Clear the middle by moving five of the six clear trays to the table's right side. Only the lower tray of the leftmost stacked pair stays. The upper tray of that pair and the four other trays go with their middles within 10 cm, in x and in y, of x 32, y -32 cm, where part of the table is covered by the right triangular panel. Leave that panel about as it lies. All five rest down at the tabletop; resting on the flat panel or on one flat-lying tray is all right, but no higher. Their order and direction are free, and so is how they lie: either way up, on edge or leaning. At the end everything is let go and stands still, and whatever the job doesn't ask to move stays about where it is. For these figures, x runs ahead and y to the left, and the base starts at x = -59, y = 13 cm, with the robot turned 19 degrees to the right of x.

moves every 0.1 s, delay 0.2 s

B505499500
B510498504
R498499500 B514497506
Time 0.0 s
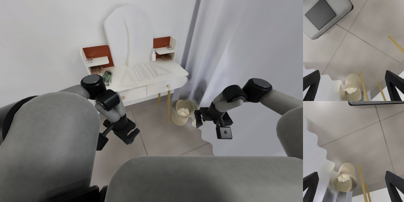C546 R566619320502600499400502502089e623559260 L473616307498600500420498560089e413553265

B517496507
B518495507
B519495508
B519495508
B519495508
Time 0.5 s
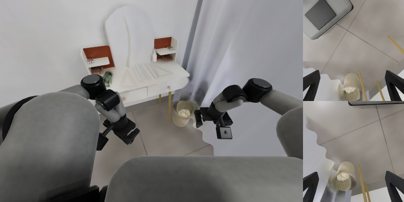C546 R564618323502600499400502502089e620558262 L470615310498600500420498560089e410552267

B519495507
B519495507
B519495507
B518495508
B518495508
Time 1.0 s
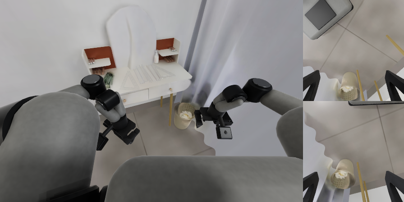C546 R567619320502600499400502502089e624560260 L474616307498600500420498559089e414554264

B518495507
B519495507
B519495507
B519495508
B519495508
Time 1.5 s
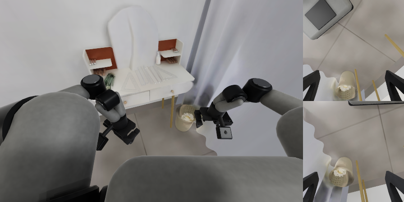C545 R564618323502600499400502503089e620558262 L471615310498600500420498560089e411552268

B519495508
B519495507
B519494507
B518494507
B518494508
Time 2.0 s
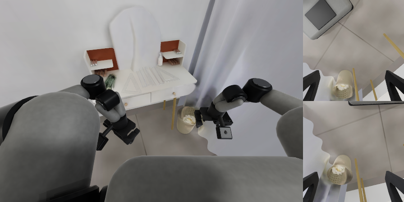C546 R569619322502600499400502502089e625560261 L476616309498600500420498559089e416554266

B518495508
B519495508
B519495507
B519495507
B519495507
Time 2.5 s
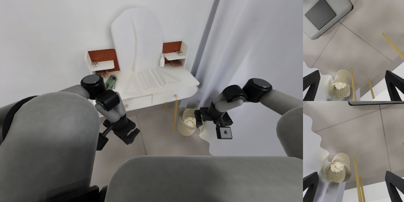C546 R565615321502600499400502502089e622555261 L472612307498600500419498559089e413549264

B518495508
B518495508
B518495508
B519495507
B519495507
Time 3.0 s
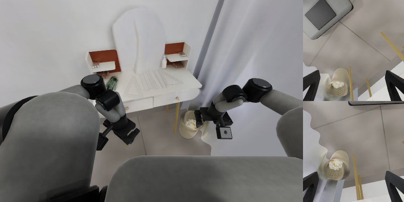C546 R569619326502600499400502500089e626559267 L475616311498600500418498558089e417553267

B519495508
B519495508
B518494508
B518494507
B518494507
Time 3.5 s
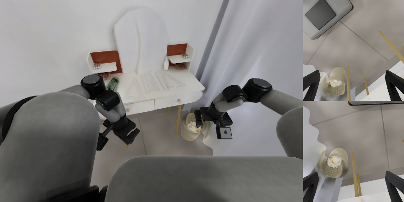C546 R562617321502600499400502503089e618558259 L468614309498600500420498560089e408552266

B518495507
B519495507
B519495508
B519495508
B519495508
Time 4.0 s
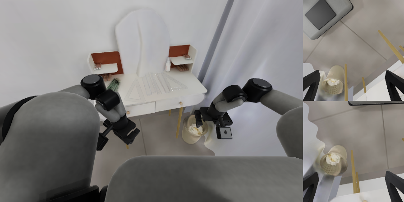C546 R564620324502600499400502502089e621560264 L471617311498600500419498559089e412554268

B518495507
B518495507
B518495507
B518495508
B519494508
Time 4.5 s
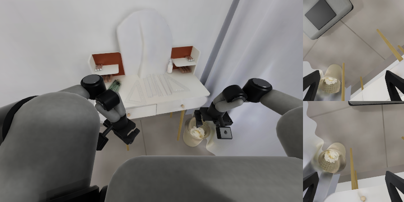C545 R562619325502600499400502502089e619559265 L469616312498600500419498559089e409553269

B519494508
B519494507
B519495507
B518495507
B518495507
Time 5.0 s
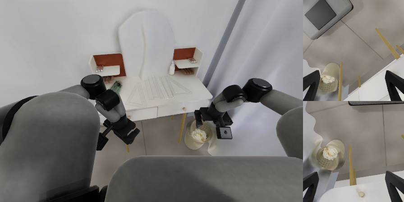C546 R563619322502600499400502503089e619560261 L470616310498600500420498560089e410554267

B518495507
B518495508
B519495508
B519495508
B519495508
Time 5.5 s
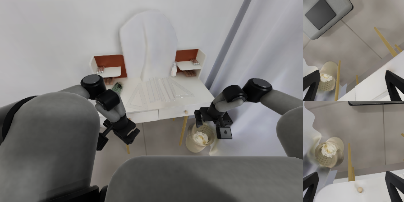C545 R565615324502600499400502502089e621556263 L471612310498600500419498559089e412550267

B519495507
B518495507
B518495507
B518495507
B518496508
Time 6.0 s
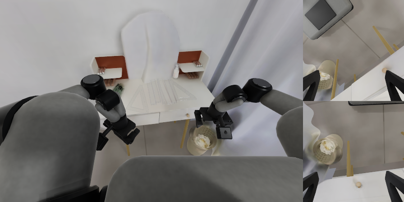C546 R564618321502600499400502502089e620559260 L470616308498600500420498560089e410553265

B519496508
B519496508
B519496507
B519496507
B519496507
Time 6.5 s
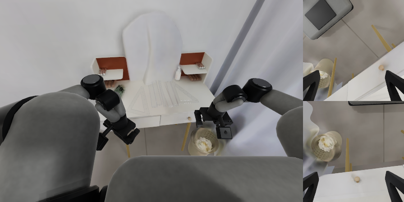C545 R562616327502600499400502502089e619557267 L469614314498600500419498559089e409551271

B519497507
B519497508
B519497508
B519497508
B519497507
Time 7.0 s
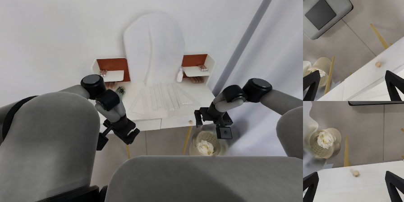C546 R565617325502600499400502501089e622558264 L472614310498600500419498559089e413552267

B519497507
B519497507
B519497508
B519497508
B519498507
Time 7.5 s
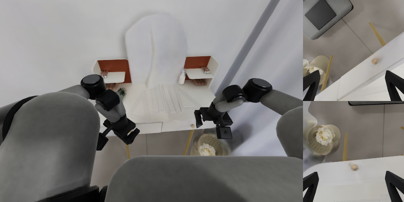C546 R565618324502600499400502501089e622559264 L472616310498600500419498559089e412553266

B519498507
B519498507
B519497508
B519497508
B519497508
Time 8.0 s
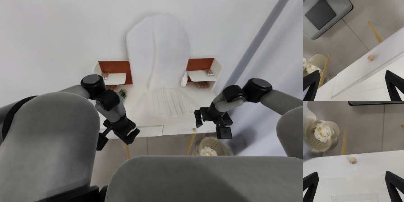C546 R565619323502600499400502502089e621560262 L471617309498600500420498559089e412554266

B519497507
B519497507
B519497507
B519497507
B519497508
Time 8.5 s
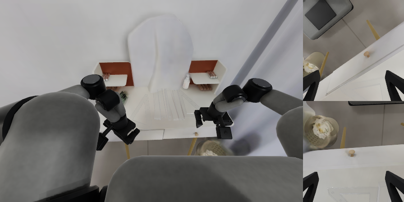C546 R562619324502600499400502502089e618559263 L468616311498600500420498560089e409553268

B519497508
B519497508
B519497507
B519497507
B515498505
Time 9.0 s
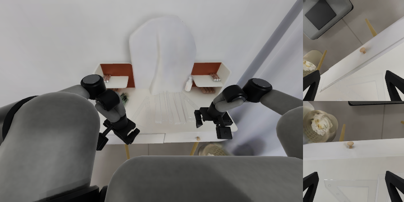C546 R564618325502600499400502501089e621559264 L471615310498600500419498558089e412553266

B510500503
B505500501
hold
hold
hold
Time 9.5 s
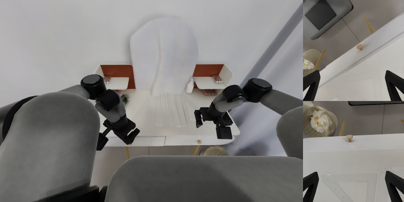C546 R564617323502600499400502502089e620558262 L471614309498600500420498560089e411552266

R499500502e500500501
R496500507500502503500e498501504
R492500515500504506500e496501509
R488499523500505508500e494501515
R481498528500505509500e491500521
R476498531500505509500e488498526
R471498532500503509500e485495529
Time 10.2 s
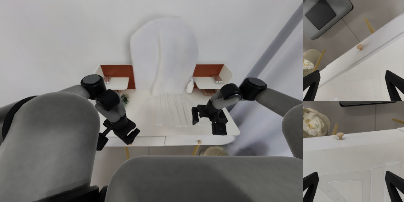C546 R559618329492600496401492508089e617558268 L471614309498600500420498560089e411552266

R468499531500502508500e482491533
R466500529501500505500e480486535
R468502526501498502500e477482535
R472503524501497499500e475478535
R479503523503496496500e474474532
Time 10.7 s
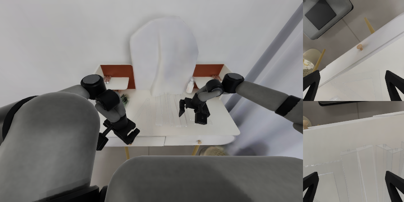C546 R543622340481598493402482510089e609553282 L471614309498600500420498560089e411552266

R486503521504495493500e474472528
R494502520505495491500e475472523
R501501520506496491500e477473518
R505499519505497492500e481476513
R506498517504498493500e485482510
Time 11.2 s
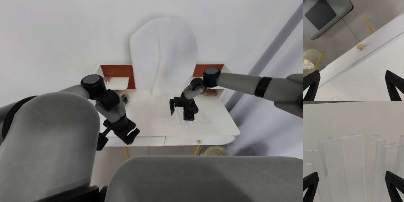C546 R538627348494600495400494501089e597542295 L471614309498600500420498560089e411552266

R504497512504498496500e491489505
R500498505e497494502
R501499502
hold
R501499502
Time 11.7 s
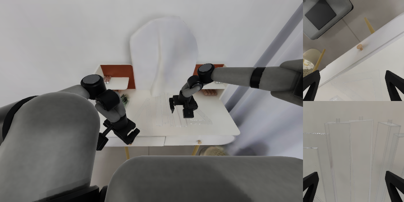C546 R540626352500600499400500498089e592536298 L471614309498600500420498560089e411552266

hold
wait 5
R500501505500500500495
R500502510500500500495
R499503511499500500490
R496503509499499501490
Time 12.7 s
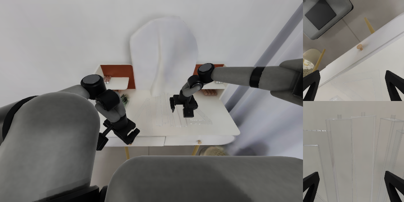C546 R542627355502600500400502500084e591536299 L471614309498600500420498560089e411552266

R497507505499499501490
R497508504499499501490
R498508504499499501490
R497508503499499501490
R497509501499499500490
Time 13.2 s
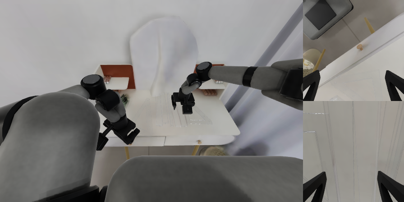C546 R542629360501600501400501500064e588539301 L471614309498600500420498560089e411552266

R497511500498499500490
R497511499498499501490
R497512498499499501490
R497513497499499501490
R497514497499499501490
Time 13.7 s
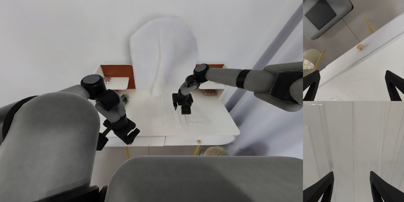C546 R542633361502600501400502499044e585542303 L471614309498600500420498560089e411552266

R497511497499499501491
R497509497499499501495
R497505498499500501490
R498502497499500501490
R498501497499500501490
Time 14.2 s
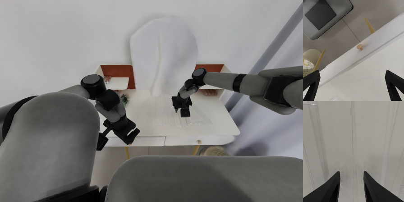C546 R541638361501600501400501499027e584545303 L471614309498600500420498560089e411552266

R499501498499500500490
R499501498499499500491
R498501498499499500493
R498501498499500501495
R499501498499500500495
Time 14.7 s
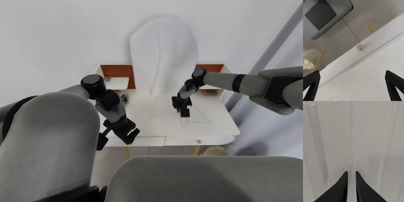C546 R541638361501600500400501499007e584545303 L471614309498600500420498560089e411552266

hold
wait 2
R500496499500500500505
R500490499
R502485499
R505483499
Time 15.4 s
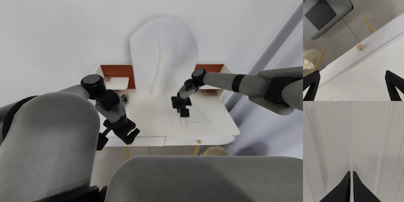C546 R539637360499600499400499499004e585545303 L471614309498600500420498560089e411552266

R507482499
R506483499
R506483499
R506485501
R505491502
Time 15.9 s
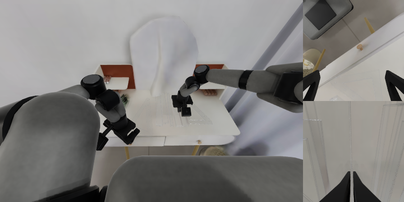C546 R540630357499600498400499497004e588541302 L471614309498600500420498560089e411552266

R504495504
R503497503
R503497503
R502497503
R502497504
R502497503
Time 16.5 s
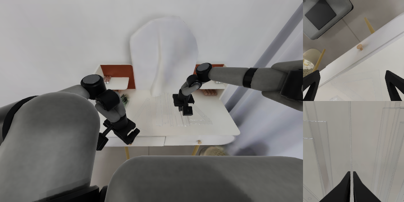C546 R541629357500600499400500498004e589539301 L471614309498600500420498560089e411552266

R501498502
hold
hold
hold
R506501501e503500498
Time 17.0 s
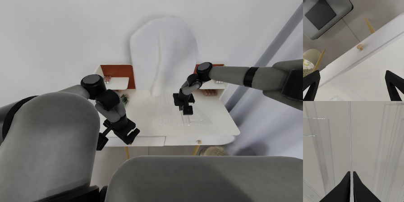C546 R541628357500600500400500499004e590538300 L471614309498600500420498560089e411552266

R523503504502500502500e511501493
R547507504503500504500e523502486
R572510499503500503500e531502478
R589512488e535502473
R596509478e534499470
R593505471497500499500e530497470
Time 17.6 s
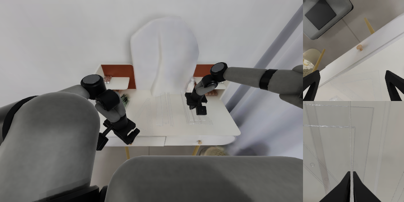C546 R566630359497600506400497498004e599538293 L471614309498600500420498560089e411552267

R585501465495501497500e525495472
R566499467494501497500e518496478
R540499477495501499500e510498486
R515501488e504500494
R500503495
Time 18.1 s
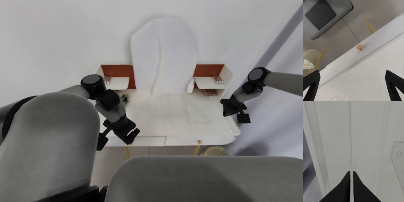C546 R606629346502600501400502499004e611536282 L471614309498600500420498560089e411552267

R497503497
R497502497
R497502497
R498502497
R498502498
R498501499
hold
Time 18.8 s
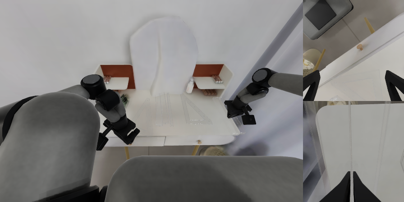C546 R605629345501600500400501499004e611536281 L471614309498600500420498560089e411552266

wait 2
R500505503
R501510507500499500500
R501512506
R500513502
R501513502
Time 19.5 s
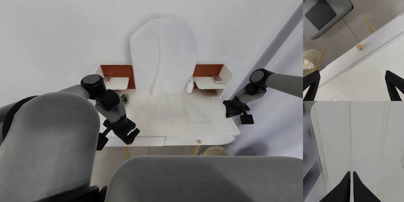C546 R605632347500600500400500498004e610539282 L471614309498600500420498560089e411552266

R502512502
R502510501
R501509501
R502505501501500500519
R501502501501500500519
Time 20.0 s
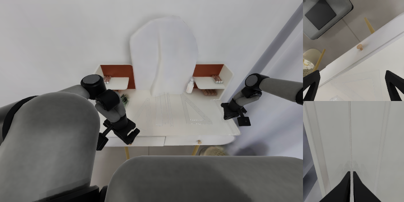C546 R605637348500600499400500498004e609542284 L471614309498600500420498560089e411552266

R502501501501500499512
R503501501
R502501501
R502501501
hold
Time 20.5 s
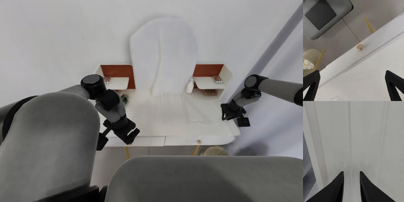C546 R605638348500600499400500498021e609543284 L471614309498600500420498560089e411552266

R501494500
R501488500
R501486500
R503484499500500499523
R502484495499500499523
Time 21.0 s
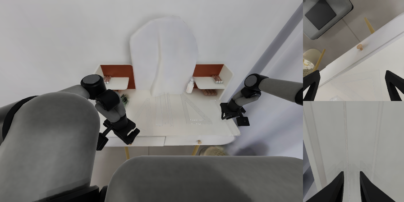C546 R604635349499600501400499498021e610541284 L471614309498600500420498560089e411552266

R501485493499500499513
R502488495
R503493497
R503497498
R501499498
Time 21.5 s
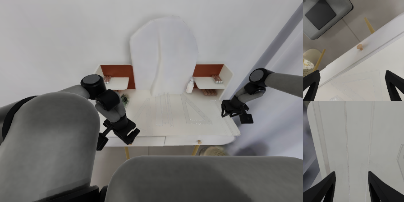C546 R604630347500600501400500498043e611537282 L471614309498600500420498560089e411552266

R501499498
R501499498
R501499498
hold
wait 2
R495500503e499500501
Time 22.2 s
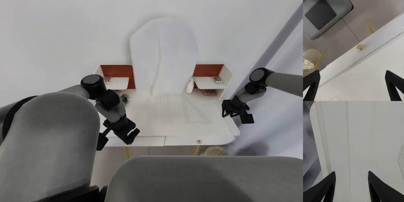C546 R604629347500600500400500498043e610537283 L471614309498600500420498560089e411552266

R479502510502499502500e495502506
R456504520505499503500e491504512
R432505529507498504500e485506518
R414501531506498505500e479506523
R406497528505499504500e475505526
R404494520504500503500e472503526
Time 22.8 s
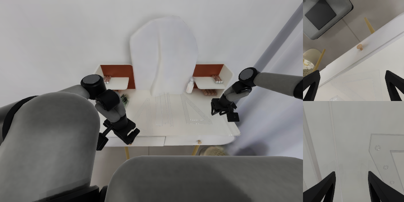C546 R583631354497600505400497497043e605538288 L471614309498600500420498560089e411552266

R407493509501500502500e470501524
R415491500498501500500e469500523
R426490494497501498500e471499520
R440491489496501497500e474498516
R456493488496500497500e479498512
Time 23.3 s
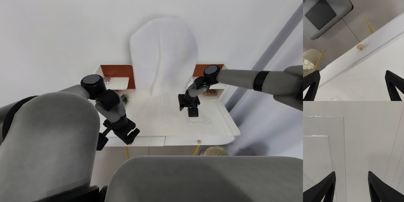C546 R540628357497600504400497500043e593539298 L471614309498600500420498560089e411552266

R474496493498500498500e487499507
R488498499e494500503
R496500501
hold
hold
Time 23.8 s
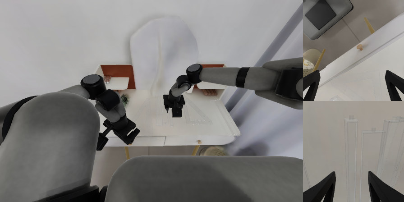C546 R528627353500600499400500499043e586539302 L471614309498600500420498560089e411552266

hold
hold
hold
hold
R501501506
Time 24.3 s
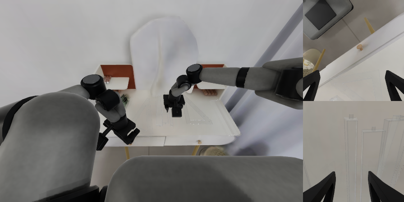C546 R528627353500600500400500500043e586539302 L471614309498600500420498560089e411552266

R501502512
R499501510
R496502508
R497505508499500500500
R498506508
R497507505
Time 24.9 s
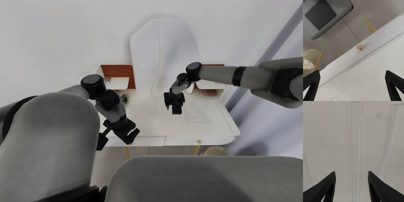C546 R529627359501600500400501502043e583540304 L471614309498600500420498560089e411552266

R497508503
R497508501
R497510499
R496512498
R496511498
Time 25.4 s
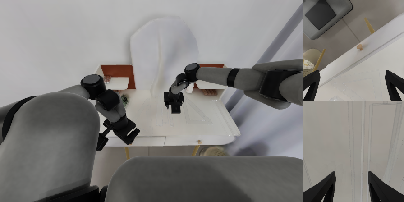C546 R530631361503600500400503502043e580543305 L471614309498600500420498560089e411552266

R496509498
R496504499500499502495
R496502498500499502495
R497501499499499502490
R497501498499499501490
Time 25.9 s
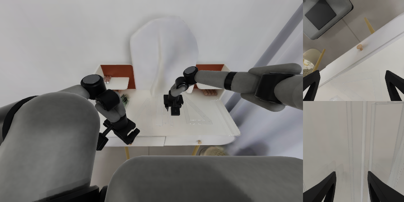C546 R530634361502600500400502502039e579545305 L471614309498600500420498560089e411552266

R497501498500499501490
R497501498500500501490
R498500499499500501490
R500501500499500501490
R501501500500500500491
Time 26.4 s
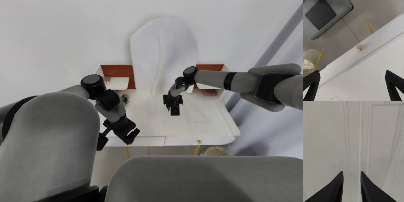C546 R529634361501600500400501501018e579545305 L471614309498600500420498560089e411552266

R498500499500500500493
R500500500500500500494
R500499501500500500494
R501500500500500500495
R500500500500500500505
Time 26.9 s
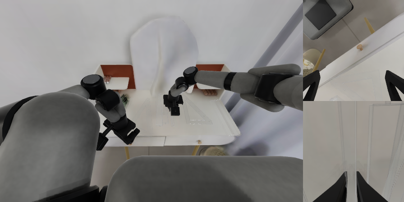C546 R529634361501600500400501501012e579545305 L471614309498600500420498560089e411552266

R501494500
R500488500
R499487501
R504487500
R506487496
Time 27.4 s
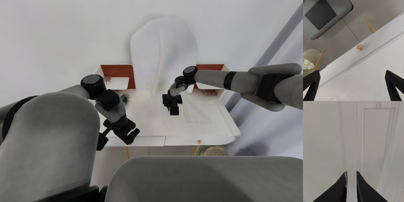C546 R527632361499600499400499501012e580544305 L471614309498600500420498560089e411552266

R506486495
R506484496
R506486496
R505492499
R505497502
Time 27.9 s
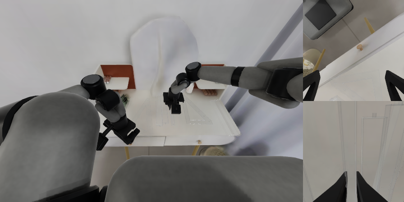C546 R528626357499600499400499500012e583540304 L471614309498600500420498560089e411552266

R504499502
R503499502
R503499502
R503499502
R503499502
R501499501
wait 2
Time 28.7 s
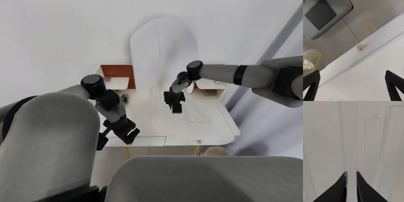C546 R529625357500600500400500500012e585539303 L471614309498600500420498560089e411552266

hold
R508501501e505500497
R528503503502500502500e518501491
R556506501503499504500e533502481
R583509495502499504500e544502471
R601510484e547500464
R606507472498500499500e544496460
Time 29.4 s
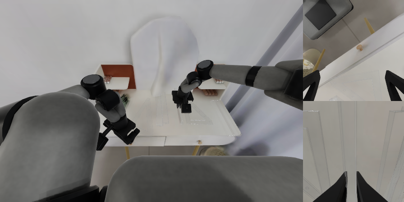C546 R548625359496600504400496498012e594538296 L471614309498600500420498560089e411552267

R597502464496499497500e537493462
R577499465495499497500e526493469
R547499475496500498500e515495480
R516501487e506499492
R496502495
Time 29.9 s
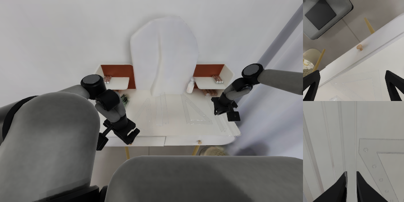C546 R594626346503600501400503500012e611535282 L471614309498600500420498560089e411552267

R493501498499498502500
R495501498
R495501498
R495501498
R496501499
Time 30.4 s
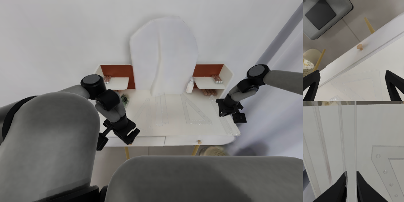C546 R593626345502600500400502499012e612535280 L471614309498600500420498560089e411552266

R497501500
R498501500
hold
hold
hold
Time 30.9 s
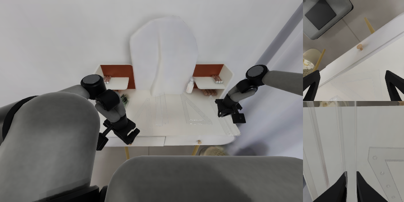C546 R592626345501600499400501498012e612536281 L471614309498600500420498560089e411552266

R500505503
R500509507
R500511507
R502513503
R502513502
R503512501
R502510501
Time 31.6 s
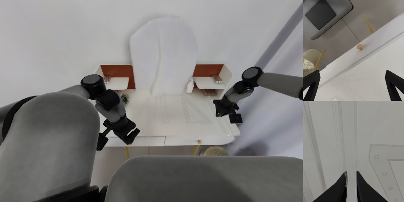C546 R592631347501600500400501497012e610539283 L471614309498600500420498560089e411552266

R502508501
R502505501500501500523
R502502501500501500523
R502500501501501500514
hold
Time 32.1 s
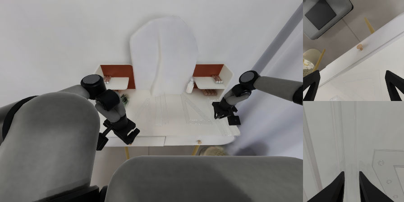C546 R593634348500600499400500497032e610542283 L471614309498600500420498560089e411552266

R502501500
R501502500
R502501500
R502494500
R501488500
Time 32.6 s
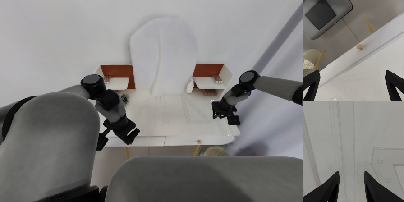C546 R592634348500600500400500498033e610542283 L471614309498600500420498560089e411552266

R502486500
R502484500500500499495
R501484496500499499495
R500484494500499499494
R502488496
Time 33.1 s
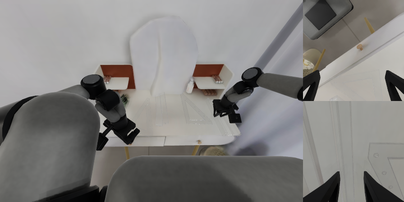C546 R591629348499600500400499498028e610539282 L471614309498600500420498560089e411552266

R503493499
R503498500
R501499499
R501498500
R502498500
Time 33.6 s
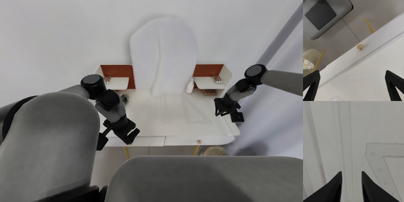C546 R592626347499600500400499498026e611536281 L471614309498600500420498560089e411552266

R501498500
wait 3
R493501503e498501503
R473504513502500502500e493505510
R444508525505501504500e485510519
R415509533507502506500e476513528
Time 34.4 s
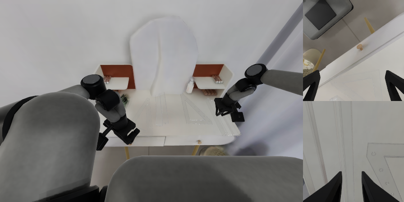C546 R590626348500600500400500499026e609537284 L471614309498600500420498560089e411552266

R397505531505502506500e468514533
R389500525503503504500e460512536
R389497515501504502500e455509534
R394496502499504500500e453507531
R407494492497504498500e454503526
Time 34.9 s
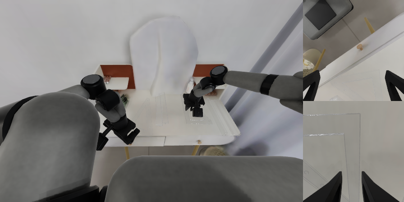C546 R542630359495600506400494505026e595542296 L471614309498600500420498560089e411552266

R424493486496503497500e458501520
R444494486496502496500e467499514
R467496491498501497500e479499508
R487498497e491499503
hold
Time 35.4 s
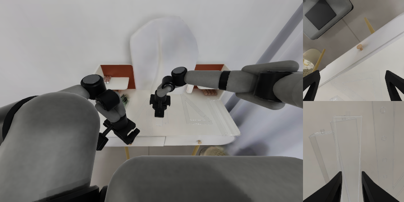C546 R507627352500600500400500508026e577543306 L471614309498600500420498559089e411552266

R500500502
R500500502
hold
hold
hold
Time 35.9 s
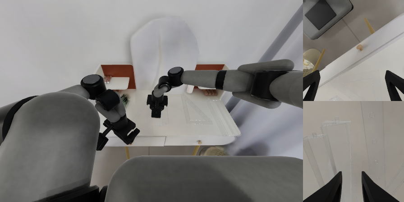C546 R507627352500600500400500509026e576543307 L471614309498600500420498560089e411552266

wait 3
R501501506
R502502512
R501502511
R497502508
R497505506
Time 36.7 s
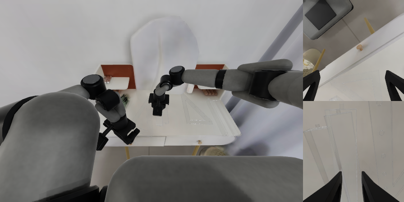C546 R510627357502600500401502512026e574543307 L471614309498600500420498560089e411552266

R499506507
R498506506
R496507502
R495508500
R495510498
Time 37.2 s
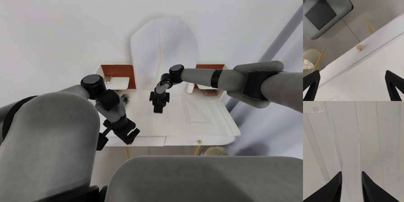C546 R511630361503600500401503512026e571545308 L471614309498600500420498560089e411552266

R496512498
R495509497
R495506497
R495505498
R496505498499500502495
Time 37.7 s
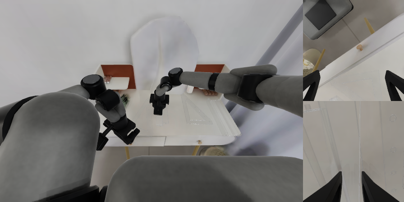C546 R511633361503600500401502512026e570547308 L471614309498600500420498560089e411552266

R496503497499500502495
R496501498500499502490
R496501499500499501490
R497501498500499501491
R497501498500499501494
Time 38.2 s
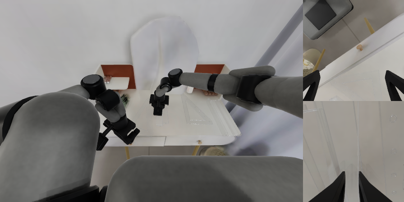C546 R511635361502600500401502512012e570548308 L471614309498600500420498560089e411552266

R498501499500499501495
hold
hold
hold
hold
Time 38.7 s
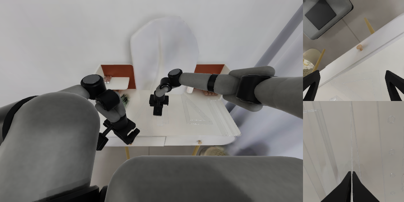C546 R510635361501600500401501511002e570548308 L471614309498600500420498560089e411552266

R500494499
R500488499
R499488500
R505487500
R506487496
R506485495
R506486496
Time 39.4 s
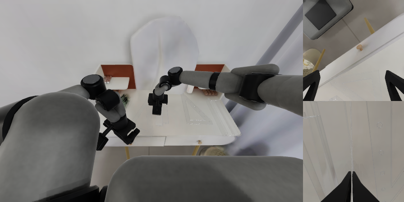C546 R508630359499600499400499509002e572546308 L471614309498600500420498560089e411552266

R506490498
R505494501
R505497502
R504498502
R503498502
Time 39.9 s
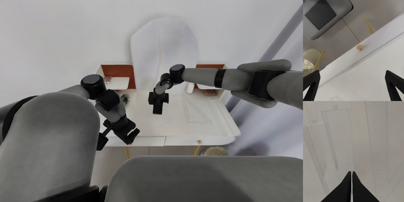C546 R509626357499600500400499510002e575543307 L471614309498600500420498560089e411552266

R503498502
R502499501
hold
hold
hold
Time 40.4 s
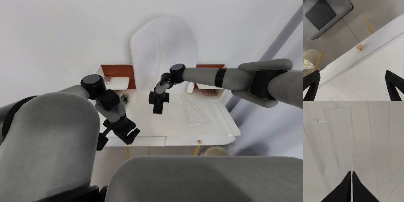C546 R510626357500600500401500510002e576543307 L471614309498600500420498560089e411552266

hold
R505500502e503500499
R519502504501499502500e513502496
R538506505502498503500e526503490
R558509505502498504500e538504484
R574512499501498503500e544504478
R584511492501497502500e547501472
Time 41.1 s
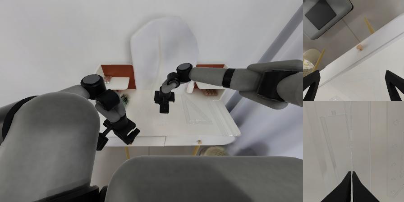C546 R522627359497600503400497508002e584542303 L471614309498600500420498560089e411552266

R588509484500496500500e546498468
R589507477498496498500e541496466
R583504472497496497500e535493467
R572502469496497497500e528491470
R554500472496497497500e520492476
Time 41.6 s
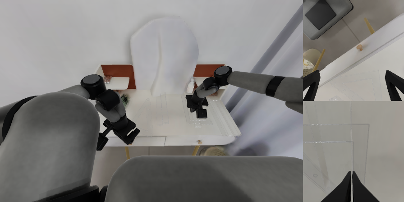C546 R565629352498600503400498501002e604541290 L471614309498600500420498560089e411552267

R532500481497498498500e512495485
R511501491e505499494
R499502496
R497502498
R497501499
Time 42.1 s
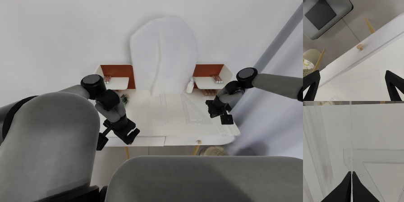C546 R581628345502600500400502499002e611538282 L471614309498600500420498560089e411552266

R497501499
R498501498
R498502499
R499501499
hold
hold
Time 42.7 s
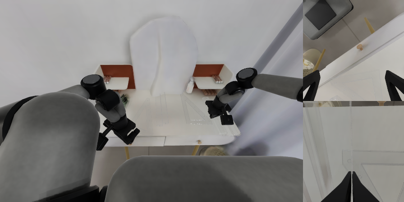C546 R581629345501600499400501498002e611539282 L471614309498600500420498560089e411552266

hold
R500505504
R500509508
R500509507
R500510502
R502511503
R503512502
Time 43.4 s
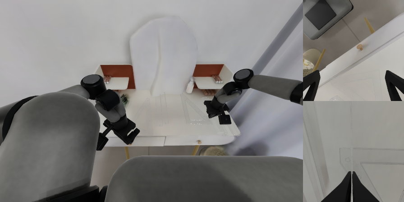C546 R580632347500600500400500498002e609542284 L471614309498600500420498560089e411552266

R501511500
R500509499
R501505500500500500523
R501502501500500500523
R502500501500501500514
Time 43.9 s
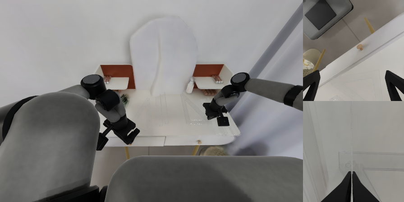C546 R581636347500600499400500498009e609545284 L471614309498600500420498560089e411552266

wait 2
R502501500
hold
R501494500
R501488500
R501486501
R502484499501499499506
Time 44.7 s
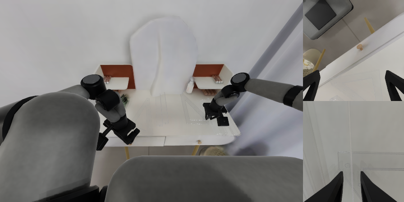C546 R580635348499600499400499499023e609544284 L471614309498600500420498560089e411552266

R501485495500499499506
R500485495
R501488498
R502494500
R502498499
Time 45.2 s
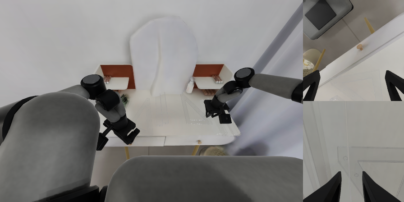C546 R580628347499600499400499498028e610540283 L471614309498600500420498560089e411552266

R502499499
R502499499
hold
hold
hold
hold
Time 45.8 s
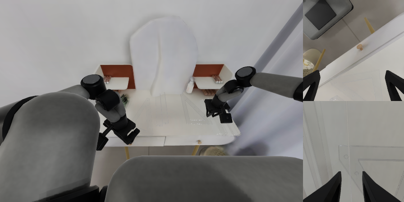C546 R580628346500600499400500498028e610539283 L471614309498600500420498560089e411552266

R493500503e498500502
R475503510501501502500e491503511
R450505519502501504500e481506521
R426505524501500505500e470508531
R413501524501500504500e461507536
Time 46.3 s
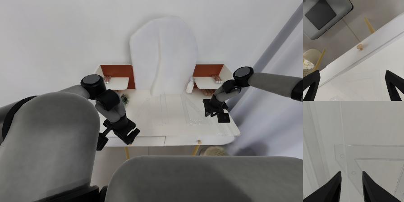C546 R573629349499600500400499500028e605539287 L471614309498600500420498560089e411552266

R410498521501499501500e455502536
R416496515501499499500e453499533
R427495511501499498500e455496527
R444495506501499497500e462495519
R466496504e475496511
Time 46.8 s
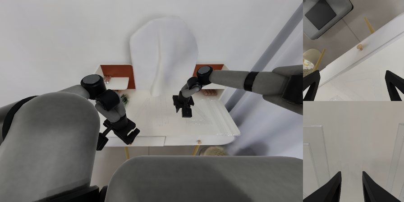C546 R533630356498600499400498500028e589541301 L471614309498600500420498560089e411552266

R485497502e489499505
R499500503
R502501502
R501501502
R501501502
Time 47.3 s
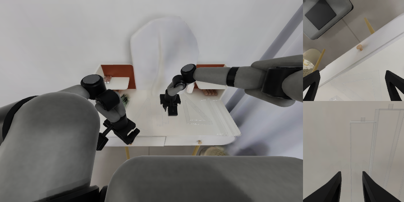C546 R524629357499600500400499498028e580540305 L471614309498600500420498560089e411552266

R501501502
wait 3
R500501506
R500502512
R499502510
R494503506
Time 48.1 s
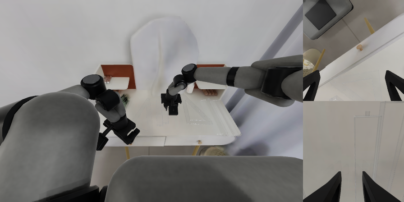C546 R527629361501600501400501502028e579540306 L471614309498600500420498560089e411552266

R495505507
R496507508
R495508505
R494510502
R494510500
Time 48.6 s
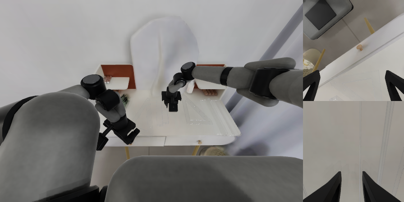C546 R527632365502600501400502501028e575543307 L471614309498600500420498560089e411552266

R495512498
R495513497
R495510497
R495508497
R495503498499499501495
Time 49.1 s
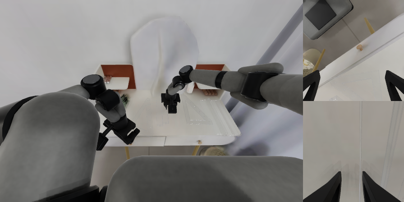C546 R527637366502600501400502501028e572546308 L471614309498600500420498560089e411552266

R495501497499499501495
R496500497499499501490
R496500498499499501490
R496500498499499501490
R496500497499499501493
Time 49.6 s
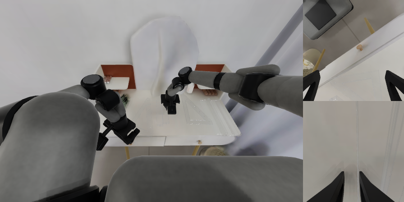C546 R526638366502600500400502501015e571547308 L471614309498600500420498560089e411552266

R498501498500499501494
R499501498500500501495
hold
hold
hold
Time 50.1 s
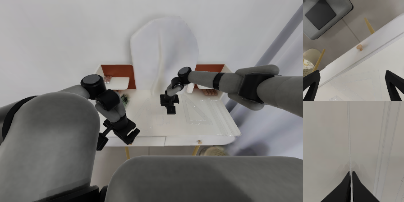C546 R525638366501600500400501500002e571547308 L471614309498600500420498560089e411552266

hold
R500494500500500500505
R501488501
R502488502
R505486501
R505487496
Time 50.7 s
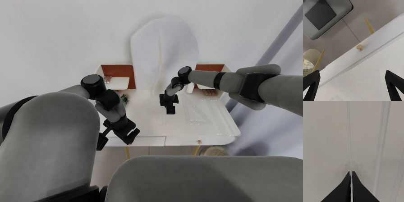C546 R524635365499600499400499500002e572546308 L471614309498600500420498560089e411552266

R506486496
R507485497
R506486498
R506492500
R505496502
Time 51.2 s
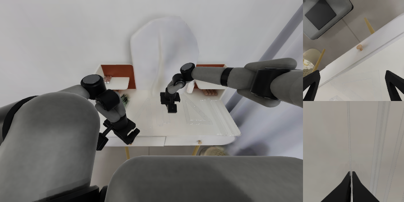C546 R524629361499600499400499499002e576542307 L471614309498600500420498560089e411552266

R503499502
R502498502
R502498502
R502498502
R502499502
hold
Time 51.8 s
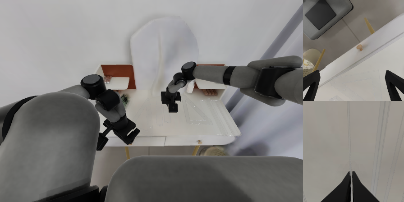C546 R525629362500600500400500500002e578541306 L471614309498600500420498560089e411552266

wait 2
R506500500e504501498
R520502497500500501500e516503494
R540505491499500503500e532506486
R560509485499500503500e545507477
R573510477e551506469
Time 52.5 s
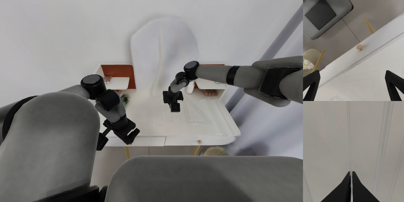C546 R532628361498600501400498499002e584541303 L471614309498600500420498560089e411552266

R577507472e550502464
R574503469499500500500e545498462
R567500469499499498500e537495464
R552500471498498497500e527494471
R531500480e515496482
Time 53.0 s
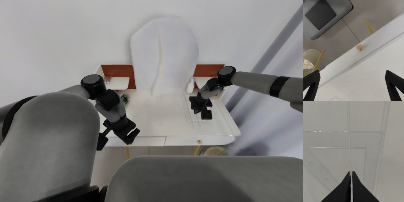C546 R568629350499600501400499499002e604541289 L471614309498600500420498560089e411552267

R510501490e506499492
R498501496
R496501498
R496501498
R496501498
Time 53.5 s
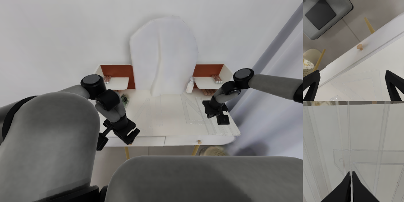C546 R577629345502600500400502499002e610539282 L471614309498600500420498560089e411552266

R497501498
R498501499
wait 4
R500504504
R500509508
R500509507
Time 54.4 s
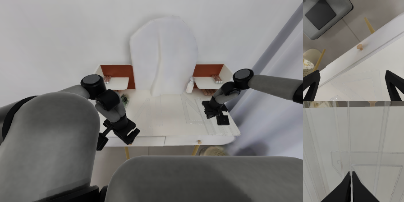C546 R576629345500600500400500498002e610540283 L471614309498600500420498560089e411552266

R501510503
R502511502
R503512502
R502511500
R502509500
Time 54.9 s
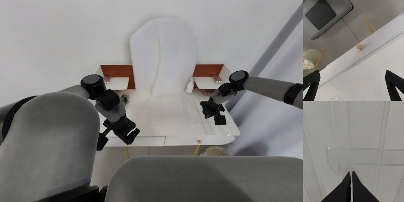C546 R577634347500600500400500498002e609544285 L471614309498600500420498560089e411552266

R502505500500500500514
R502502499500501500511
R502500500500501500506
R503501500
R502501500
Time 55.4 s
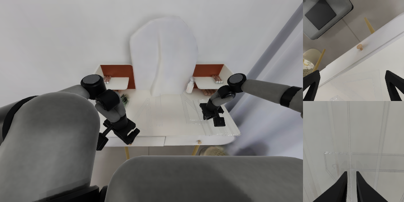C546 R577636347500600500400500497012e608545285 L471614309498600500420498560089e411552266

R502501500
R502495500
R501488500
R502484501
R504486502
R504488499500500498538
R503487495499499498538
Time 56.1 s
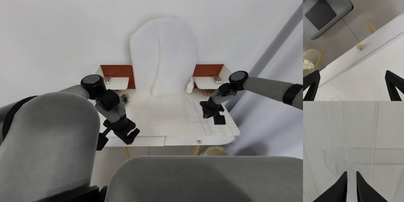C546 R576632348499600501400499499012e609543284 L471614309498600500420498560089e411552266

R503487496500499499525
R504492499501500499506
R503498499
hold
hold
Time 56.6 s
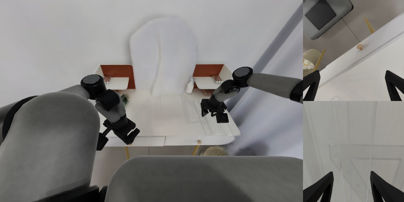C546 R576628347499600500400499498049e610540283 L471614309498600500420498560089e411552266

hold
hold
hold
hold
hold
hold
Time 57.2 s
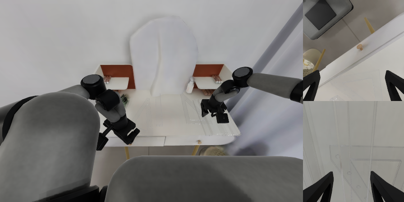C546 R576628347500600500400500498049e611538282 L471614309498600500420498560089e411552266

R502495497e502496497
R504483489e508487488
R505469480e514476478
R506460472e516468469
R506460466e515466465
R505467466e511470468
R504480476e506480478
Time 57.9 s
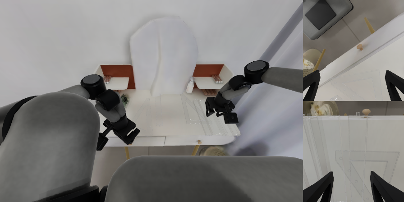C546 R576613335499600500400499497049e615530274 L471614309498600500420498560089e411552266

R503493490e502492491
R502499499
hold
hold
hold
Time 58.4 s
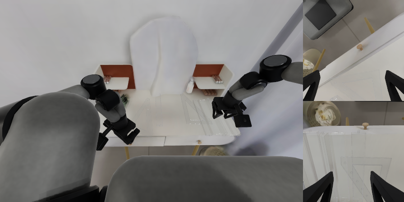C546 R577608329500600500400500498049e617523267 L471614309498600500420498560089e411552266

hold
hold
hold
hold
hold
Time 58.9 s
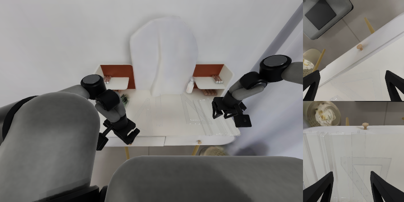C546 R577608329500600500400500498049e617523267 L471614309498600500420498560089e411552266

hold
hold
hold
hold
hold
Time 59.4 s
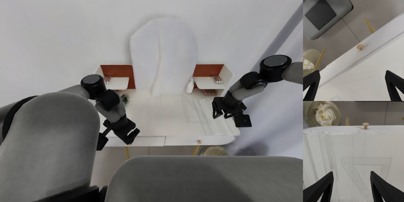C546 R577608329500600500400500498049e617523267 L471614309498600500420498560089e411552266

done
